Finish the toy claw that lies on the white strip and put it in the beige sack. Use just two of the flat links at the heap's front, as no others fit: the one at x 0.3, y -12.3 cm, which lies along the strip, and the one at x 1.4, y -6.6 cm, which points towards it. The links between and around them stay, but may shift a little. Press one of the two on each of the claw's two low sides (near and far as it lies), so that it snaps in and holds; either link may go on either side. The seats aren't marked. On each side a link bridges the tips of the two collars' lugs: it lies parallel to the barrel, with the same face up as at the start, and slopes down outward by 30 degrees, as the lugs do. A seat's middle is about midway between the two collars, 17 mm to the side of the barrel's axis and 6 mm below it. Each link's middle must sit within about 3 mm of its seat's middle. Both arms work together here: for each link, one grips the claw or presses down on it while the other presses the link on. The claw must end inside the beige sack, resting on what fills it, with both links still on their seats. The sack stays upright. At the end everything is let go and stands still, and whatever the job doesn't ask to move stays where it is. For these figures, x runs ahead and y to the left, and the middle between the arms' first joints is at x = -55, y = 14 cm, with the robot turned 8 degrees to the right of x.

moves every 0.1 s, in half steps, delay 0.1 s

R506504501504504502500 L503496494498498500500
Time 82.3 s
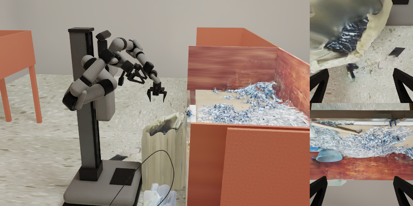C520 R490605626578561491511500599089e399624598 L504676736500600501400499509089e457587794

R514510501509508505500 L505494488494498501500
R530522501513516511500 L515484470488496499500
R542532502518522516500 L520480458484494499500
R547536504520524518500 L525474445480494498500e519494488
R546534502520524518500 L529472439478492498500e521492486
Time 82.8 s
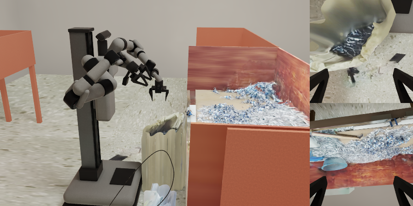C520 R497609627573568490523490597089e402621596 L508672730501600493400501504089e458587793

R534526501513516513500 L528474455484494495500
R532524501513516513500 L532470453482496496500
R538528501517520514500 L531470447478494498500
R536528499515518513500 L529474449480494498500
R534526499515518513500 L521480448480494500460e519504488
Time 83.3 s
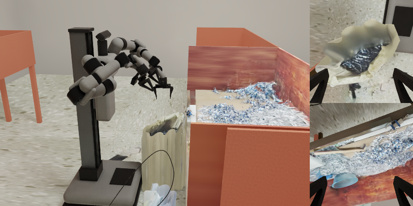C520 R506616628563577490539481590089e408615592 L516664718505597477400505498089e462587791

R540526500519522514500 L527476443478492500460e523504486
R536524501515518513500 L534470451482494496460
R536526503515518513500 L533472447480494496480
R542530502520522516500 L535478441476490496495
R536524503515516513500 L525486449480492498500
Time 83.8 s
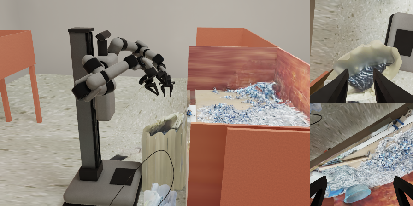C520 R515622629552585491556474579089e415609590 L524657707509592462401506491034e467590788

R537524507515516513500 L521494446478494500500
R543530506521522514500 L533494441476492498500
R536526503517518512500 L528496451480494498500
R535526507515516513460 L523502448478494500500
R543530508519522514460 L533502439474490498500
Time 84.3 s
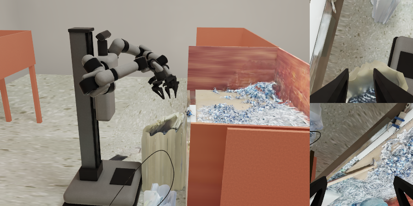C520 R524627630541591497570471565082e424601589 L531655694514584448402506484034e472598785

R536526503517518510460 L525504449480492500500
R535524505517516510462 L521504446478494500500
R543530504521522514478e545452508 L535500441474490498500
R536528503515518513492e541452508 L528502451480492500500
R541514506513516511500 L521506448480494500500
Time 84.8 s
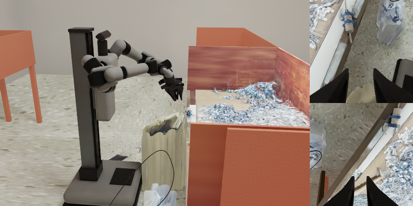C520 R532636631528596506584472547016e435594591 L539654682521573435403505475034e477608780

R555508511519522510500 L535502443474490496500
R560534502522530516500 L535508441474490498500
R553544507524528520500 L529514445478492500500e513544465
R553546505524528520500 L528514457482494500500
R557542505522528518500e568478542 L525516464486494499500
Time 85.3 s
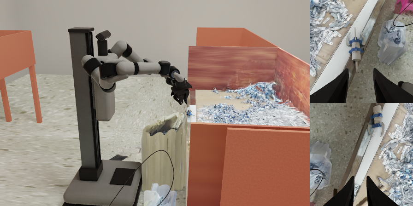C520 R545640634519596520594476524016e448586596 L547655670526559424405502469034e480618773

R555546505522528518500e568482544 L516522472490496499500
R555544507522526518500 L512518479492496499500
R551542507519522514500 L509510487494498501500
R537554505515518515500 L505508491
R520554500511514513500e539512531 L504504496
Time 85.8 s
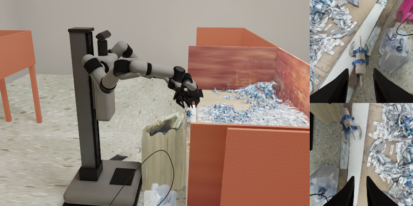C520 R558649635512593535599487499016e463585606 L551659665528554421406500466034e481623768

R514544499509512511500e533506527 L502502496
R520528498507510505500
R524514502506508501500
R514520499507506505500
R506526499505506508500
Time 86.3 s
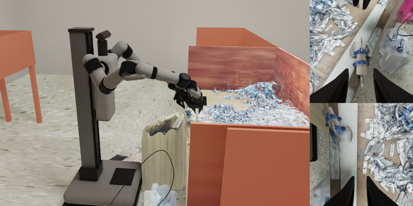C520 R562657636509591541599495489016e469588611 L551659664529554421406500466034e481624768

R504522500503504506500e515498515
R504518498502504504500e513494515
R506512497502504502500
R512502501
R512508497502504500500
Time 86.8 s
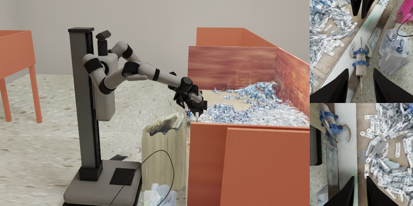C520 R563661636506590544599500486016e472590614 L551659664529554421406500466034e481624768

R508510497
R502510498
R500506498
R500504496
R500504496
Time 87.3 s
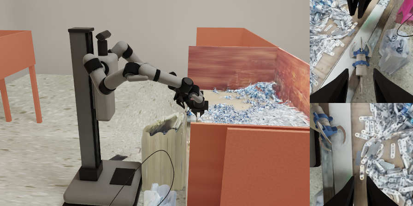C520 R564662636507589545599500485016e473591615 L551659664529554421406500466034e481624768

R500504498
R500504496
R500504496
R500504496
R500504496
R500504496
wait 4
L502502500
R500502500 L502506498
R500504500 L502508496500498498500
R500504500 L497510494
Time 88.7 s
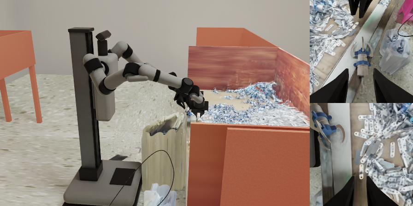C520 R564662635507589545599500484016e473591615 L551660664529553421406500466034e481624767

R500506502500502500500 L497512494
R500504500 L500508496
R500504500e505490506 L498510496
R500504498e505490506 L497512494
R500504502 L497514494500498502500
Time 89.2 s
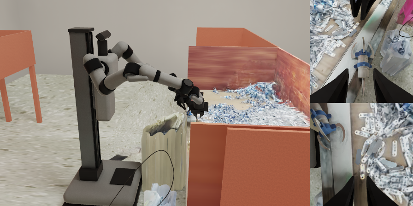C520 R564664635507589545599501483016e474591615 L552661663530553421406501465034e481625766

R507494505 L495512494
R506496503 L493512495
R504498504 L496514496
R504500504 L496518496
R504498502 L496514496
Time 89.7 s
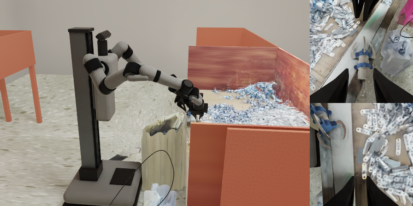C520 R563665635506589545599501484016e474591615 L553663662531553421407500464034e481627765

R504500502 L493512495
R504500502 L495512494
R504500502 L495516492
R504500502 L493514495
R504502502 L493512495
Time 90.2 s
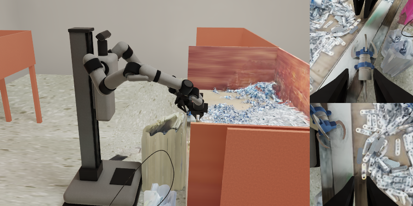C520 R564665635507589545599501484016e474591616 L553665662531553421407500463034e481627764

R504504502 L493512495
R504506500 L493510495
R504504500 L492508497
R504504502 L494504497
R504504502 L494504499
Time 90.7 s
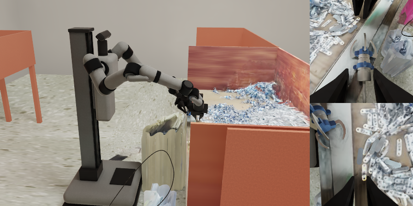C520 R564666635506589545599501484016e474592616 L553666661531553421407500464034e481628764

R504504500 L494504499
R504504500 L494504499
R504504500 L494504499
R504504502 L494506499
R504504502 L496504498
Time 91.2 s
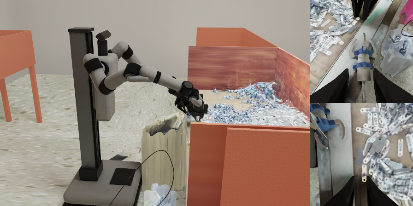C520 R564666635506589545599501484016e474592616 L553666661531553421407500464034e481628764

R504504500
R504506500
R504506502e507496507
R502508502e507496507
R502508500
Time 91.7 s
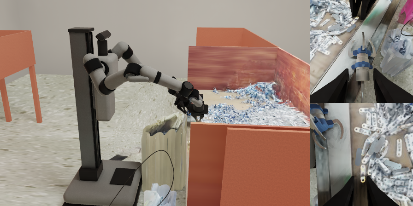C520 R564667635507589546599500484016e475592616 L552666661531553421407500464034e481628764

R502510502
R500500500
hold
hold
hold
hold
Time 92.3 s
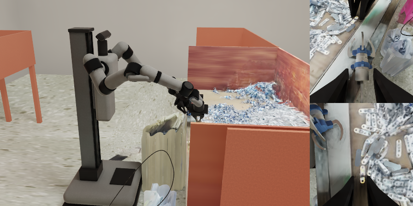C520 R564667636507589545599500484017e475592617 L552666661530553421407500464034e481628764

hold
hold
R502502502 L500500500500500500466
R502502504 L500500500500500500466
R503500506 L500500500500500500480
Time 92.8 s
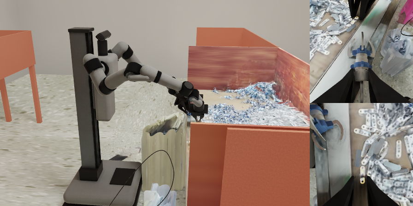C520 R564667636508589545599500484017e475591617 L552666661530553421407500464018e481628764

R505500510 L500500500500500500484
R505502512 L500500500500500500484
R503502512 L500500500500500500484
R501504510
R501504508
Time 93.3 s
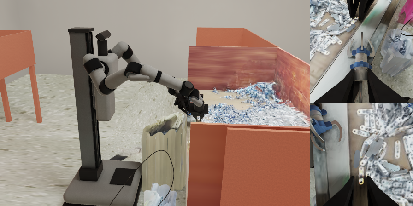C520 R565667636508589544599499483017e475591617 L552666661530553421407500464017e481628764

R501504508502500502484
R499504508502500502484
R499506506502498502495
R499498506
R496498504
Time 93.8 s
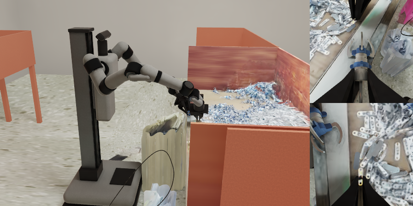C520 R565667636508589545599500484005e475591617 L552666661530553421407500464017e481628764

R496498504
R498500504
R498500504
R498500502
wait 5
R498500502500500500514
R496500502500500500508
R498500502500500500506
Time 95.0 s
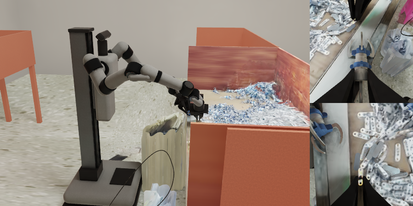C520 R565667637507589545599500484010e475591617 L552666661530553421407500464017e481628764

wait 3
R502500504
R501500508
R501500506
R500498504
hold
hold
R502500502500500500488
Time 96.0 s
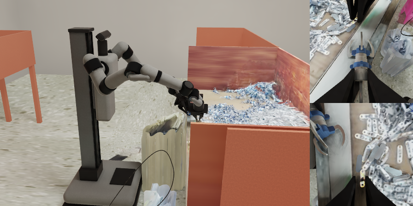C520 R564667637507589545599500484013e475591617 L552666661530553421407500464017e481628764

R502500502500500500488
hold
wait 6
R500492500 L500494500502502498490
R500486500 L500488500
R500468502500498496496 L500480502505506489490
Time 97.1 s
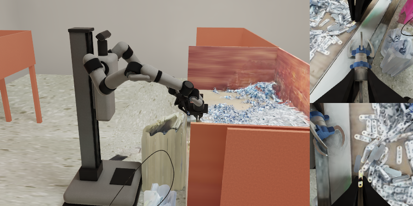C520 R564667638507589545599500484005e475590617 L552666661531553421407500464017e481628764

R499452506499496494496 L502470504506510481490
R497440516499496490496 L503470508510514475490
R494442525499496486496 L505478514512514473490
R488450541499492484496 L504484518511516471490
R484454548499492484496 L504486518511518471490
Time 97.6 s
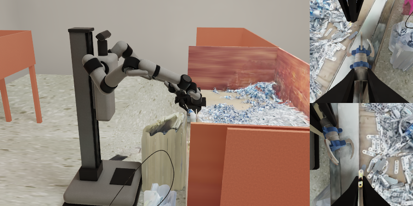C520 R562658644509588546599496488005e472583615 L553662662533553422406519473017e481623766

R483452552497492484496 L506488520513518471490
R486454547497492486496 L506488518512516473490
R493466529499496490496e483492486 L503490512508510481490
R496478522499498492496e487502487 L503492514508510481490
R494488521499498492496 L503490512508512477490
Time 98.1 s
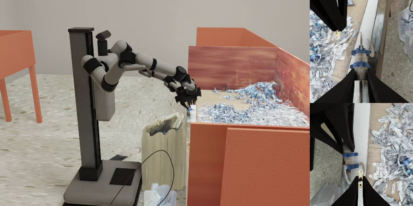C520 R558649656515588546599486495005e468576613 L554661666535553423410541487017e481619770

R494498519 L503490512508510481490
R500496518 L503492514508510483490
R505498514 L503490512508512481490
R503500514 L505492512507510483490
R503502512 L503496510505506489490
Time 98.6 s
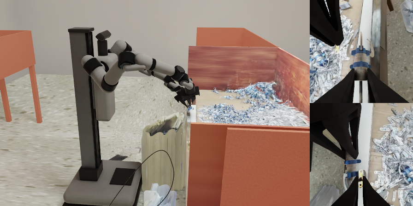C520 R557650661516588545599484496005e467577613 L554659668537552423417556499017e480617772

R503502510 L503498508503502494490
R503504510 L501496506504502496490
R503504510 L502494504501502494490
R503502506e500510496 L502494504501502494490
R502500504e500510496 L502496504
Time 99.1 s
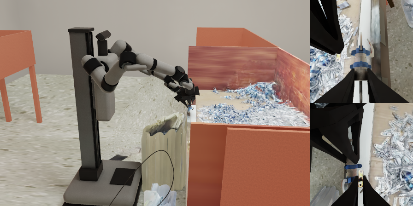C520 R557651664516588545599484496005e468577614 L554659669537552423420560502017e480616772

R502500502 L502496504
R504498498 L502494502
R504498496 L502494502
R506496495 L502494504
R506496495 L502494504
R505496493 L502494504
R504496496 L502494502
R504496496 L502494502
R504496496 L502496502
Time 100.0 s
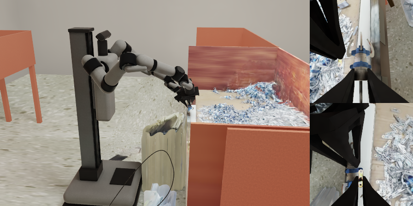C520 R557652665516588546599484497005e469578614 L555659669537552423420561503017e480616773

R504496496 L502498502
R504496496
R504496496
R502498498 L502496500
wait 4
R502500498
R504504498
R504508500
R506510499
R502512500
R500510500
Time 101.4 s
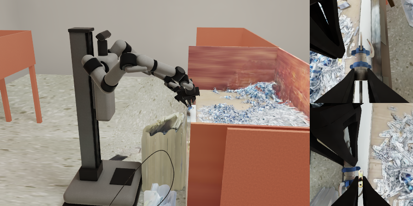C520 R558652664517588545598483496005e469579614 L555659669537552423421561503017e480615773

R502510500
R502512502
R500514500
R500514500
R500514500
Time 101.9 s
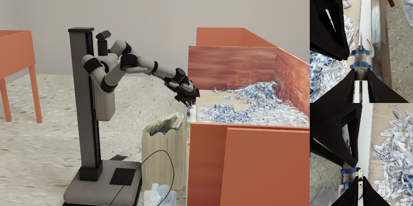C520 R558654664517588545598483496005e470580614 L555659669537552423421561503017e480615773

R500514502
R498516500
R500516500
R498518500
R498520498
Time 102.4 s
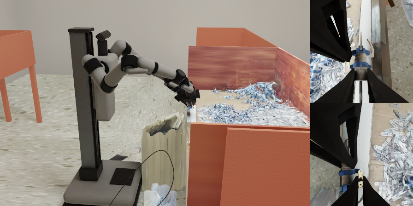C520 R559656665517587545598483496005e470581615 L555659669537552423421561503017e480615773

R498520498
R498520498
R498522496
R498524496 L498496498
R495526494 L498496496
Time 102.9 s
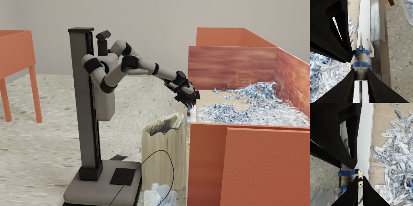C520 R559658665518587546598482496005e471582615 L555660670538553424420560503017e480615773

R500500500500500500496 L498494496
R500500500 L497492494
L497492494
L497492494
R500502498500500500514 L497492494
R500502498500500500509 L497492494
R500502500500500500507 L497494494
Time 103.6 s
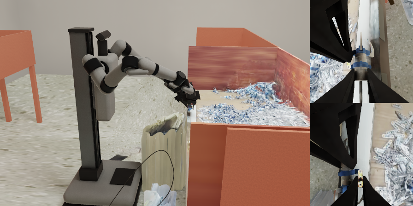C520 R559658666518587547598482496010e471582615 L555660670538553424420560503017e480615773

R496504500 L500496498
R496504500 L502496498
R496504500
R496500500
R494496501 L502496500
R494484501 L502496498
R494472499498498500500
R499468488494492499500 L505500510500500504490
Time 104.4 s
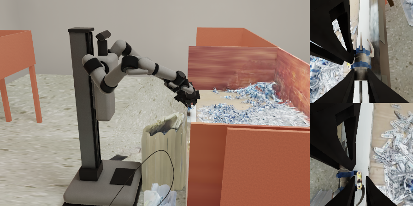C520 R559657665518587546598482496014e471581615 L554660670537552423421561503017e480615773

R502466480488486497500 L506502518501500508490
R507472469481478494505 L511504537503500516490
R514474461477474492505 L513508555504498522490
R516478458475472490500 L523510576504496526490
R513482465473472492500 L522512582505498528490
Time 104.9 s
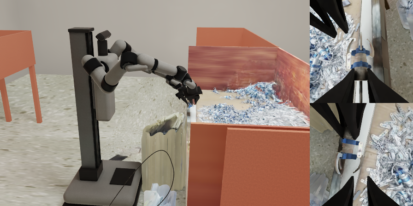C520 R561651658517592536596477514017e470578615 L556657675531555422416553503017e479613775

R510488473473472492500 L521510578505498528490
R508492479473470492500e504506504 L516508569504498524490
R503500490475470492500e504510502 L510508547504500518490
R502508498477472492500 L507508533503500514490
R500516498475472492500 L502508520501500508490
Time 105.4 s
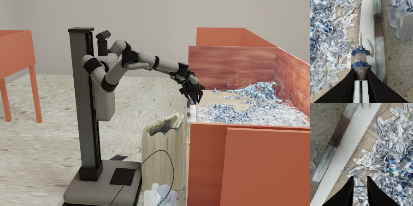C520 R564648652519597518587475543018e471577618 L560658689521561424408538504017e478609778

R500514504473470492500 L501506512
R501512506473470492500e505506506 L499508508
R502506504475472490500e502510502 L499510510
R498510504477472492500 L499512510
R497516494473474494500 L499510510
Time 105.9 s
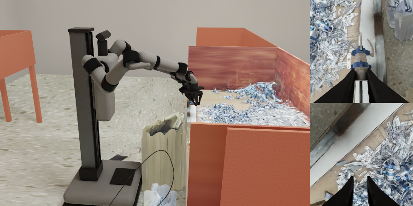C520 R565651652525597500571481567018e472577620 L560657690521561423407537505017e478609778

R502514500475472492500 L499510510
R503510506475470492500e504508502 L499510508
R502516504477474492500e504516498 L499512508
R500526502479478494500 L499510508
R496524496488488499500 L499510508
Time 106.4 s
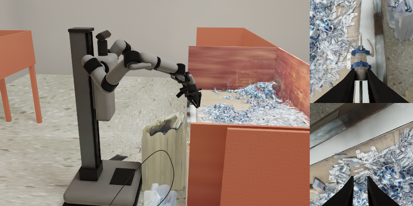C520 R566654652535593486553493585018e473578621 L560657690521561423407537505017e478609778

R498520502494492501500 L499510508
R500516504496494500500e504518498 L499510508
R500518502494494501500e504522496 L499510508
R498520500496496500500 L499510508
R500514496496496500500 L501508506
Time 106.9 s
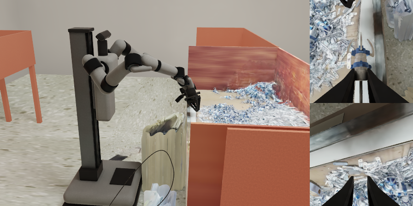C520 R566659652536592483547498588018e474580621 L560657690520561423407537505017e478609778

R500508498 L500506504
R500508500496498500500 L498504502
R502510500
R500512502496496500500
R500508500 L500504502
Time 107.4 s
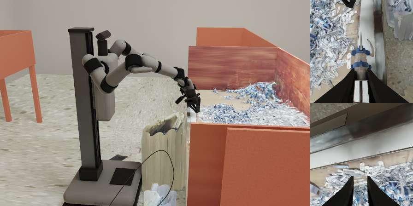C520 R566661652537591481545500589018e475581621 L560658691520561424407536504017e478609778

R500504500 L500504502
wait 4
R500504500
R500508500
R500512502
R500514502
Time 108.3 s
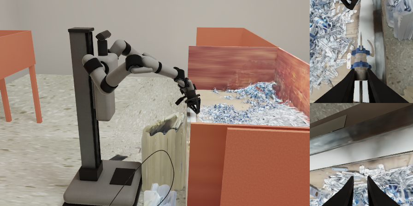C520 R566663652537591481544501590018e475582622 L560658691520562424407536504017e478609778

R500510502
R500508500
R502506500
R500506500
R500506500
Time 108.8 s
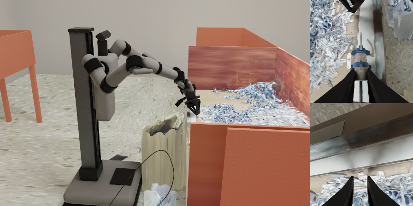C520 R566665652537591481544501590018e476583622 L560658691520562424407536504017e478609778

R502504498
R500506500
R500504500
R500504500
R500504500
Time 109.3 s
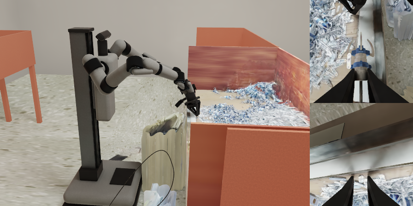C520 R566666652537591481544501590018e476584622 L560658691520562424407536504017e478609778

R500506500
R500506500
R500506500
R500500500
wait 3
R502500500
R502500498
R504500498
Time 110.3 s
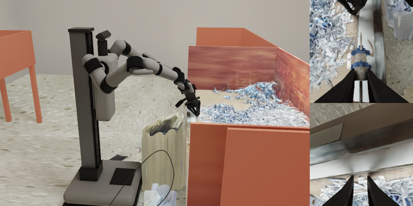C520 R567666652538591481544501590018e476584622 L560658691520562424407536504017e478609778

R506502497
R506500497
R502502498
hold
hold
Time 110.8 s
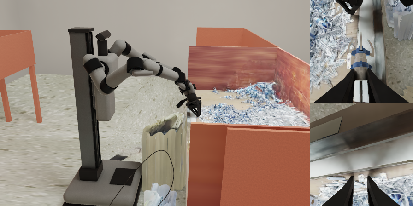C520 R568666651538591481545500589018e477586622 L560658691520562424407536504017e478609778

R498502500498500502483
R498502498498500502483
R498504498498500500494
hold
hold
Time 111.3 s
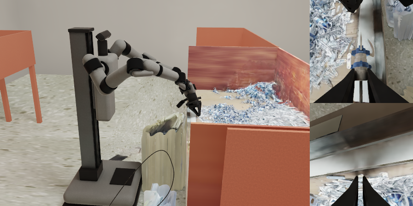C520 R568666651538591481544501590005e477586622 L560658691520562424407536504017e478609778

hold
hold
hold
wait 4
R496494500498496500496
R494486501496490498496
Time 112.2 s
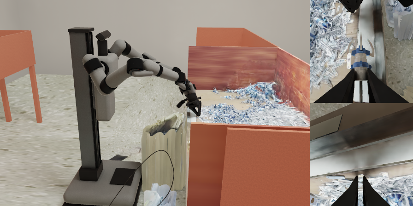C520 R568666651538590480544501590005e476586622 L560658691520562424407536504017e478609778

R492472503491480495496
R494456503489472491496
R495456509487468489496
R501456512487468485496
R498470518487466485496
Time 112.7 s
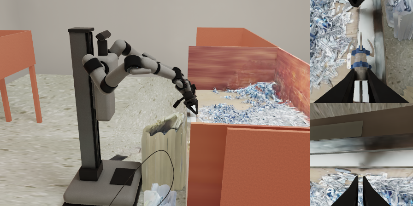C520 R564663652545587479526510596005e474582619 L560658691520562424407536504017e478609778

R496480520485466487496
R496482520485466489496
R498480522485464487496
R498478520485464487496
R496480520487466487496
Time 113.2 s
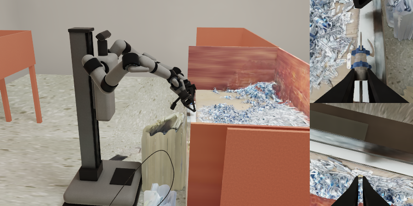C520 R562661657559579483497523597005e471579618 L560658691520562424407536504017e478609778

R496480520487466487496e489496487
R496482520485466487496
R494484521485466489496
R490488521485466491496
R496482518485466489496
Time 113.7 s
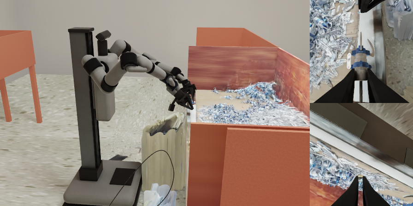C520 R559660662570571492471537588005e469578615 L560658691520562424407536504017e478609778

R497482516485466487496
R493486517485466489496
R492486517485468489496
R496482518485468489496e491498491
R496482520485466489496e491502489
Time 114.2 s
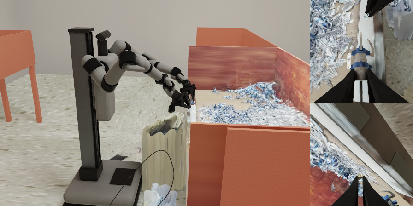C520 R556659667576565504451553570005e468576614 L560658691520562424407536504017e478609778

R494486519485466489496
R488492519483466492496
R490490517483466492496
R496482518485466487496
R496482518485466487496e491500491
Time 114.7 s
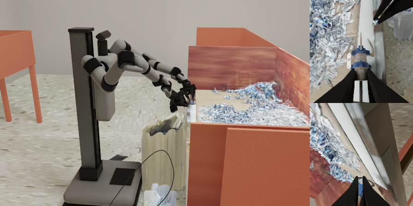C520 R553658672578560519439566544005e466576613 L560658691520562424407536504017e478609778

R492488519483468490496e493504491
R493490517485470491496
R490494519485468493496
R498494520487474493496
R504492524487480493496
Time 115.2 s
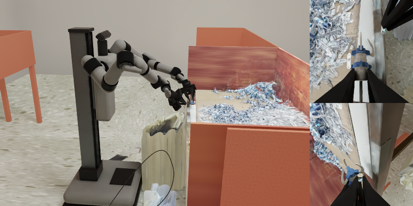C520 R550657677576556533436575518005e466576612 L560658691520562424407536504017e478609778

R509494529491486495496e511510509
R513494527494490497496e511516507
R512498517496494498496
R507506509
R509500511496496498496
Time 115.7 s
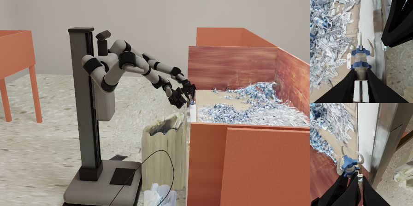C520 R551657684574556538438578507005e468577614 L560658691520562424407536504017e478609778

R509496511
R509494511498496498496
R509494509
R511494507498498498496e504510502
R509494511498496498496e504510502
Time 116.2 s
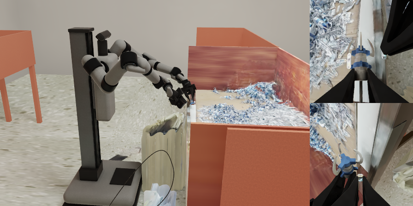C520 R552657686574556539438578505005e470577616 L560658691520562424407536504017e478609778

R507496505
R506496499
R506496497
R506494495
R506494495
R506492497
R506494497
R506494497
R506494497
R506494495
R506494495
R506494497
R506492497
R506492497
R506494495
R506494495
R506492497
R506494497
R506494497
R506494497
R506494495
R506494495
R506494497
R506494497
R506494497
R508496497
R510498497
R514500499496502500496
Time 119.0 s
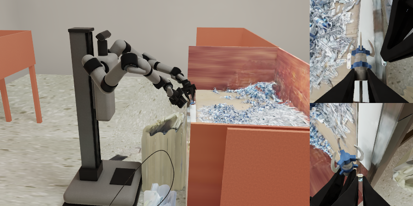C520 R552658688573555540439579504005e470579616 L560658691520562424407536504017e478609778

R514502499
R512504499498500502496
R510504499
R512502499
R512502497
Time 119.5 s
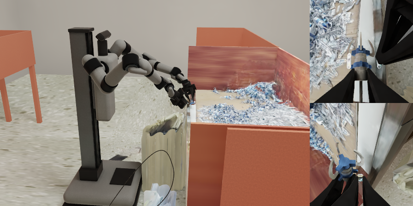C520 R554659689573556539438578503005e472580618 L560658691520562424407536504017e478609778

R514502497
R512504497
R510506497
R512506497
R514506495
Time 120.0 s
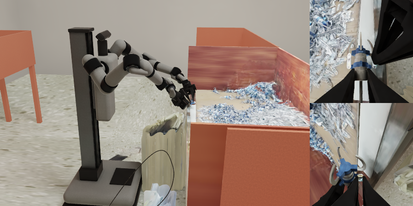C520 R556660689573556539438579503005e473581618 L561659691520562424407535504017e478609778

R512506495
R512506495
R513506493 L498498496
R500500500500500500496 L498498496
R500500500 L497496494
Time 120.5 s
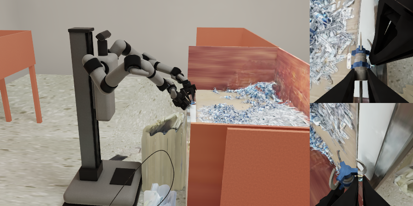C520 R557661690573556541438578503005e474582619 L561659692521562425406535503017e478609779

L497494494
R504498498 L497496494
R504498498 L497496494
R504498498500500500514 L497496494
R504498498500500500509 L497496494
R502498498500500500507 L497496494
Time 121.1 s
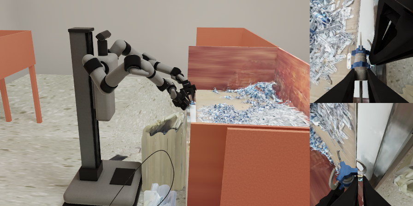C520 R557662690572556541438578503010e474582619 L561659692520562424406535504017e478609779

R504496498
R504496500
R504496500
R500492498
R496490498
R488482497
R480476496
R475468486 L502498504
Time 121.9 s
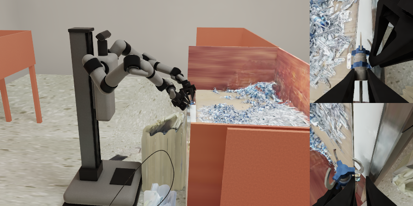C520 R555662689572556540437578503014e472581618 L560659691519562424406535504017e478609779

R477462470 L502498504
R485452449 L497498510502498500490
R486452435 L493498517504498502490
R492464457 L495498516
R492462461 L485504534506498501490
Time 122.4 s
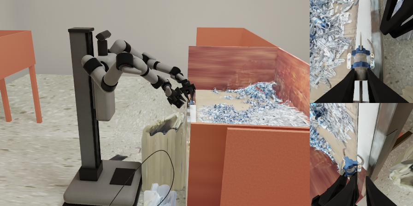C520 R549654680572556540437578504014e464577610 L559658692520562424406535505017e477608780

R484464453 L470506543508498503490
R490466455 L461510562513496507490
R498468474 L462514570517492507490
R497480488 L469512557514494505490
R497488492e494484501 L467518553516494505490
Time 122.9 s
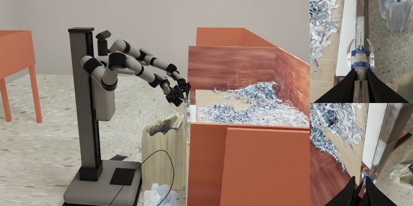C520 R546649672573556540438578504014e456576604 L551659702518569430405530506017e471602786

R500492498e499482506 L461524556521494506490
R502488502 L461526556521494508490
R504490504 L465530555521494508490
R502492502 L461536556525494510490
R502492502 L459540552525494510490
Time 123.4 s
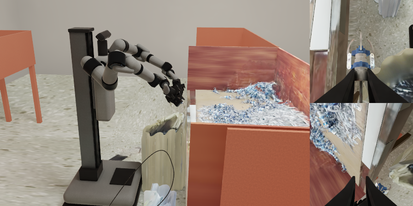C520 R546649671572556540437578503014e456574604 L542665713516580442403523505017e466595790

R504492502 L459540554525494510490
R504492502 L459538554527494510490
R504492502e503484508 L459540554527494510490
R504492502e503482508 L458540550525494510490
R504490502 L459542552525494512490
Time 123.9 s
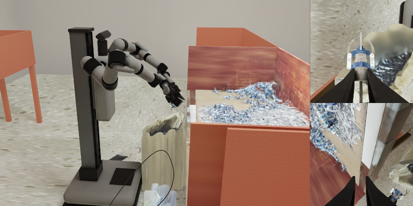C520 R546649671572556540437578504014e456573604 L532675725511591461401513504017e462591792

R502490502 L460542550525494510490
R502492502 L466548545523496508490
R502492500 L470556541519496508490
R504492500 L473556537517496508490
R504492500 L476566528515496507490
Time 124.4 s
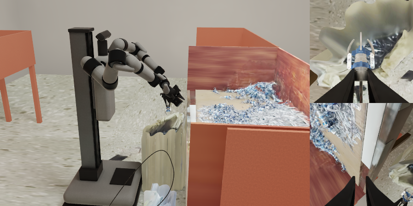C520 R545649671572557540437578503014e456572605 L524686735505598479400506501017e462592792

R504490502 L478574522511498505490
R504490500e501484508 L480578520511498505490
R504490502e501482510 L484580518509498505490
R504490502 L489580511506500503490
R502492502 L491570509
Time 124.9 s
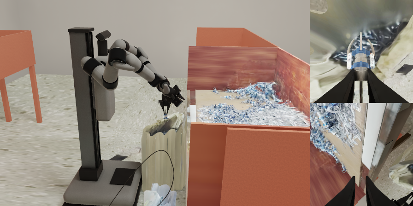C520 R546649670572557540437578503014e456571605 L520703740501599488400501499017e465600790

R502492502 L492562503
R502492502 L494554503502500500490
R504490502 L494550503
R502492502 L498536500
R502494502 L502530502
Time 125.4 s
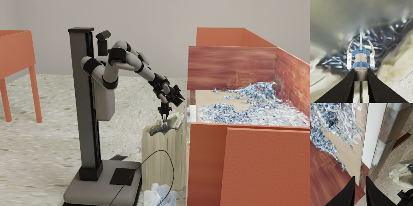C520 R546648671572556540437578503014e456571606 L518716741500599489400499498017e467608787

R502494500 L504524502
R502494500e503486508 L502522500
R502494500e503486510 L500520500
R502494502 L502516500
R502494502 L502512502
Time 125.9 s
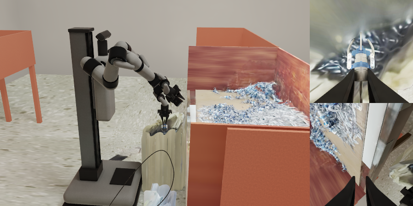C520 R546648671572556540438578503014e457569607 L518721741500599489400499498017e467612786

R502496502 L502512502
R502496502 L502512502
R502496500 L502514502
R502496500 L502512502
R502496500 L500508502
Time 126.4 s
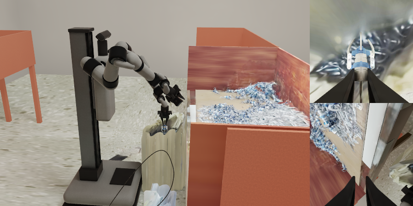C520 R546648671572556540438578503014e457569607 L518723741500599489400500498017e468613786

R502496500 L502504502
R502496500
R502496500
hold
hold
hold
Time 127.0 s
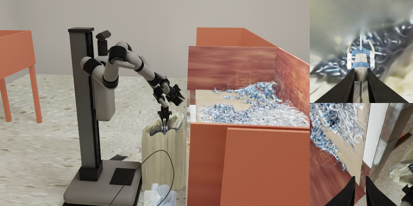C520 R546648671572556540438578503014e457569607 L518723741500599489400500499017e468614785

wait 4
L500502500
L500506500
L500510500
L498512500
L498512498
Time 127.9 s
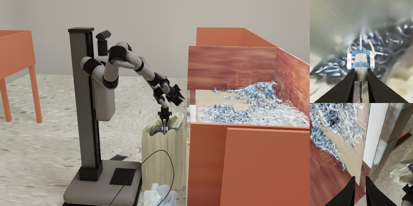C520 R546648671572556540438578503014e457569607 L519725742501599489400500499017e468615785

L498508498
L500506498
L500508500
L500510500
L500508500
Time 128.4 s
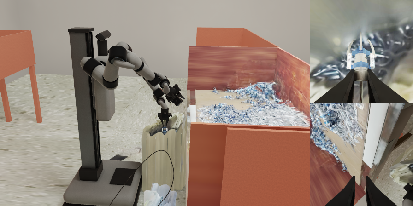C520 R546648671572556540438578503014e457569607 L519727742501599489400500499017e468616784

L500508498
L500508500
L498512500
L498508500
L500508498
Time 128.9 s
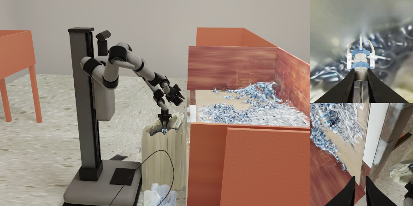C520 R546648671572556540438578503014e457569607 L518729742500599490400500499017e468618784

L502508498
L500510500
L498508500
L498508500
L500508498
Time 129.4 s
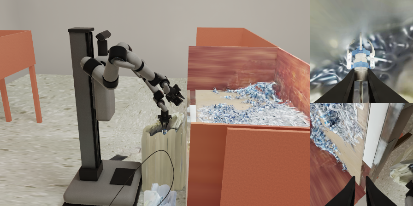C520 R546648671572556540438578503014e457569607 L519731742500599489400500499017e468619783

L500510498
L500500500
L500500500
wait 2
L498500500500500500522
L498500500500500500522
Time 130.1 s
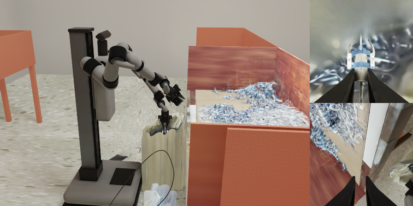C520 R546648671572556540438578503014e457569607 L519732742501599489400501498017e468620783

L498500500500500500519
hold
hold
hold
hold
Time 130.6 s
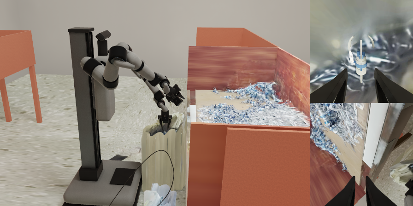C520 R546648671572556540438578503014e457569607 L520732742501599489400501498037e468619783

L498496502
L498490500
L500468498
L502450504
L505422508
L503406510
L499394510
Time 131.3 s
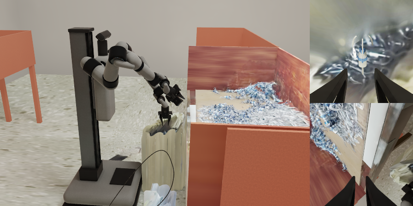C520 R546648671572556540438578503014e457569607 L520721740503599489400502499037e467613786

L501390512
L501396512
L501402510
L497428508
L495450507
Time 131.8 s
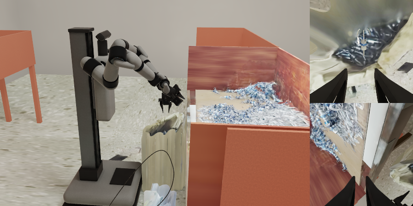C520 R546648671572556540438578503014e457569607 L521696741503599489400503499037e464597790

L491478507
L490492505
L492500503
L492500503
L492500503
L492500503
L492500503
L492500503
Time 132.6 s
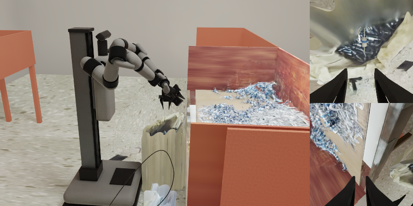C520 R546648671572556540438578503014e457569607 L521692741503599489400503499037e463593791

L496498502
hold
hold
hold
hold
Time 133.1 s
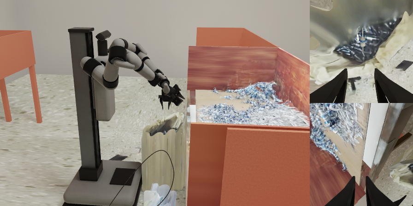C520 R546648671572556540438578503014e457569607 L520692741502599489400502499037e462593791

hold
hold
hold
hold
hold
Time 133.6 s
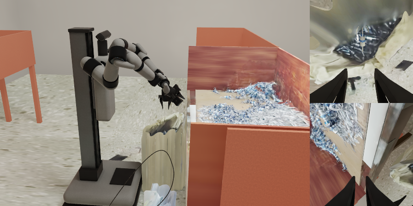C520 R546648671572556540438578503014e457569607 L520692742502599489400502499037e462593791

hold
hold
hold
hold
hold
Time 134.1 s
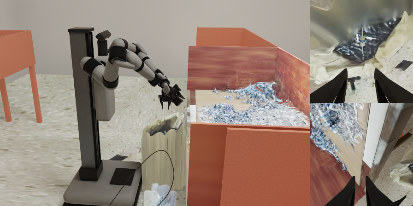C520 R546648671572556540438578503014e457569607 L520692742502599489400502499037e462593791

done
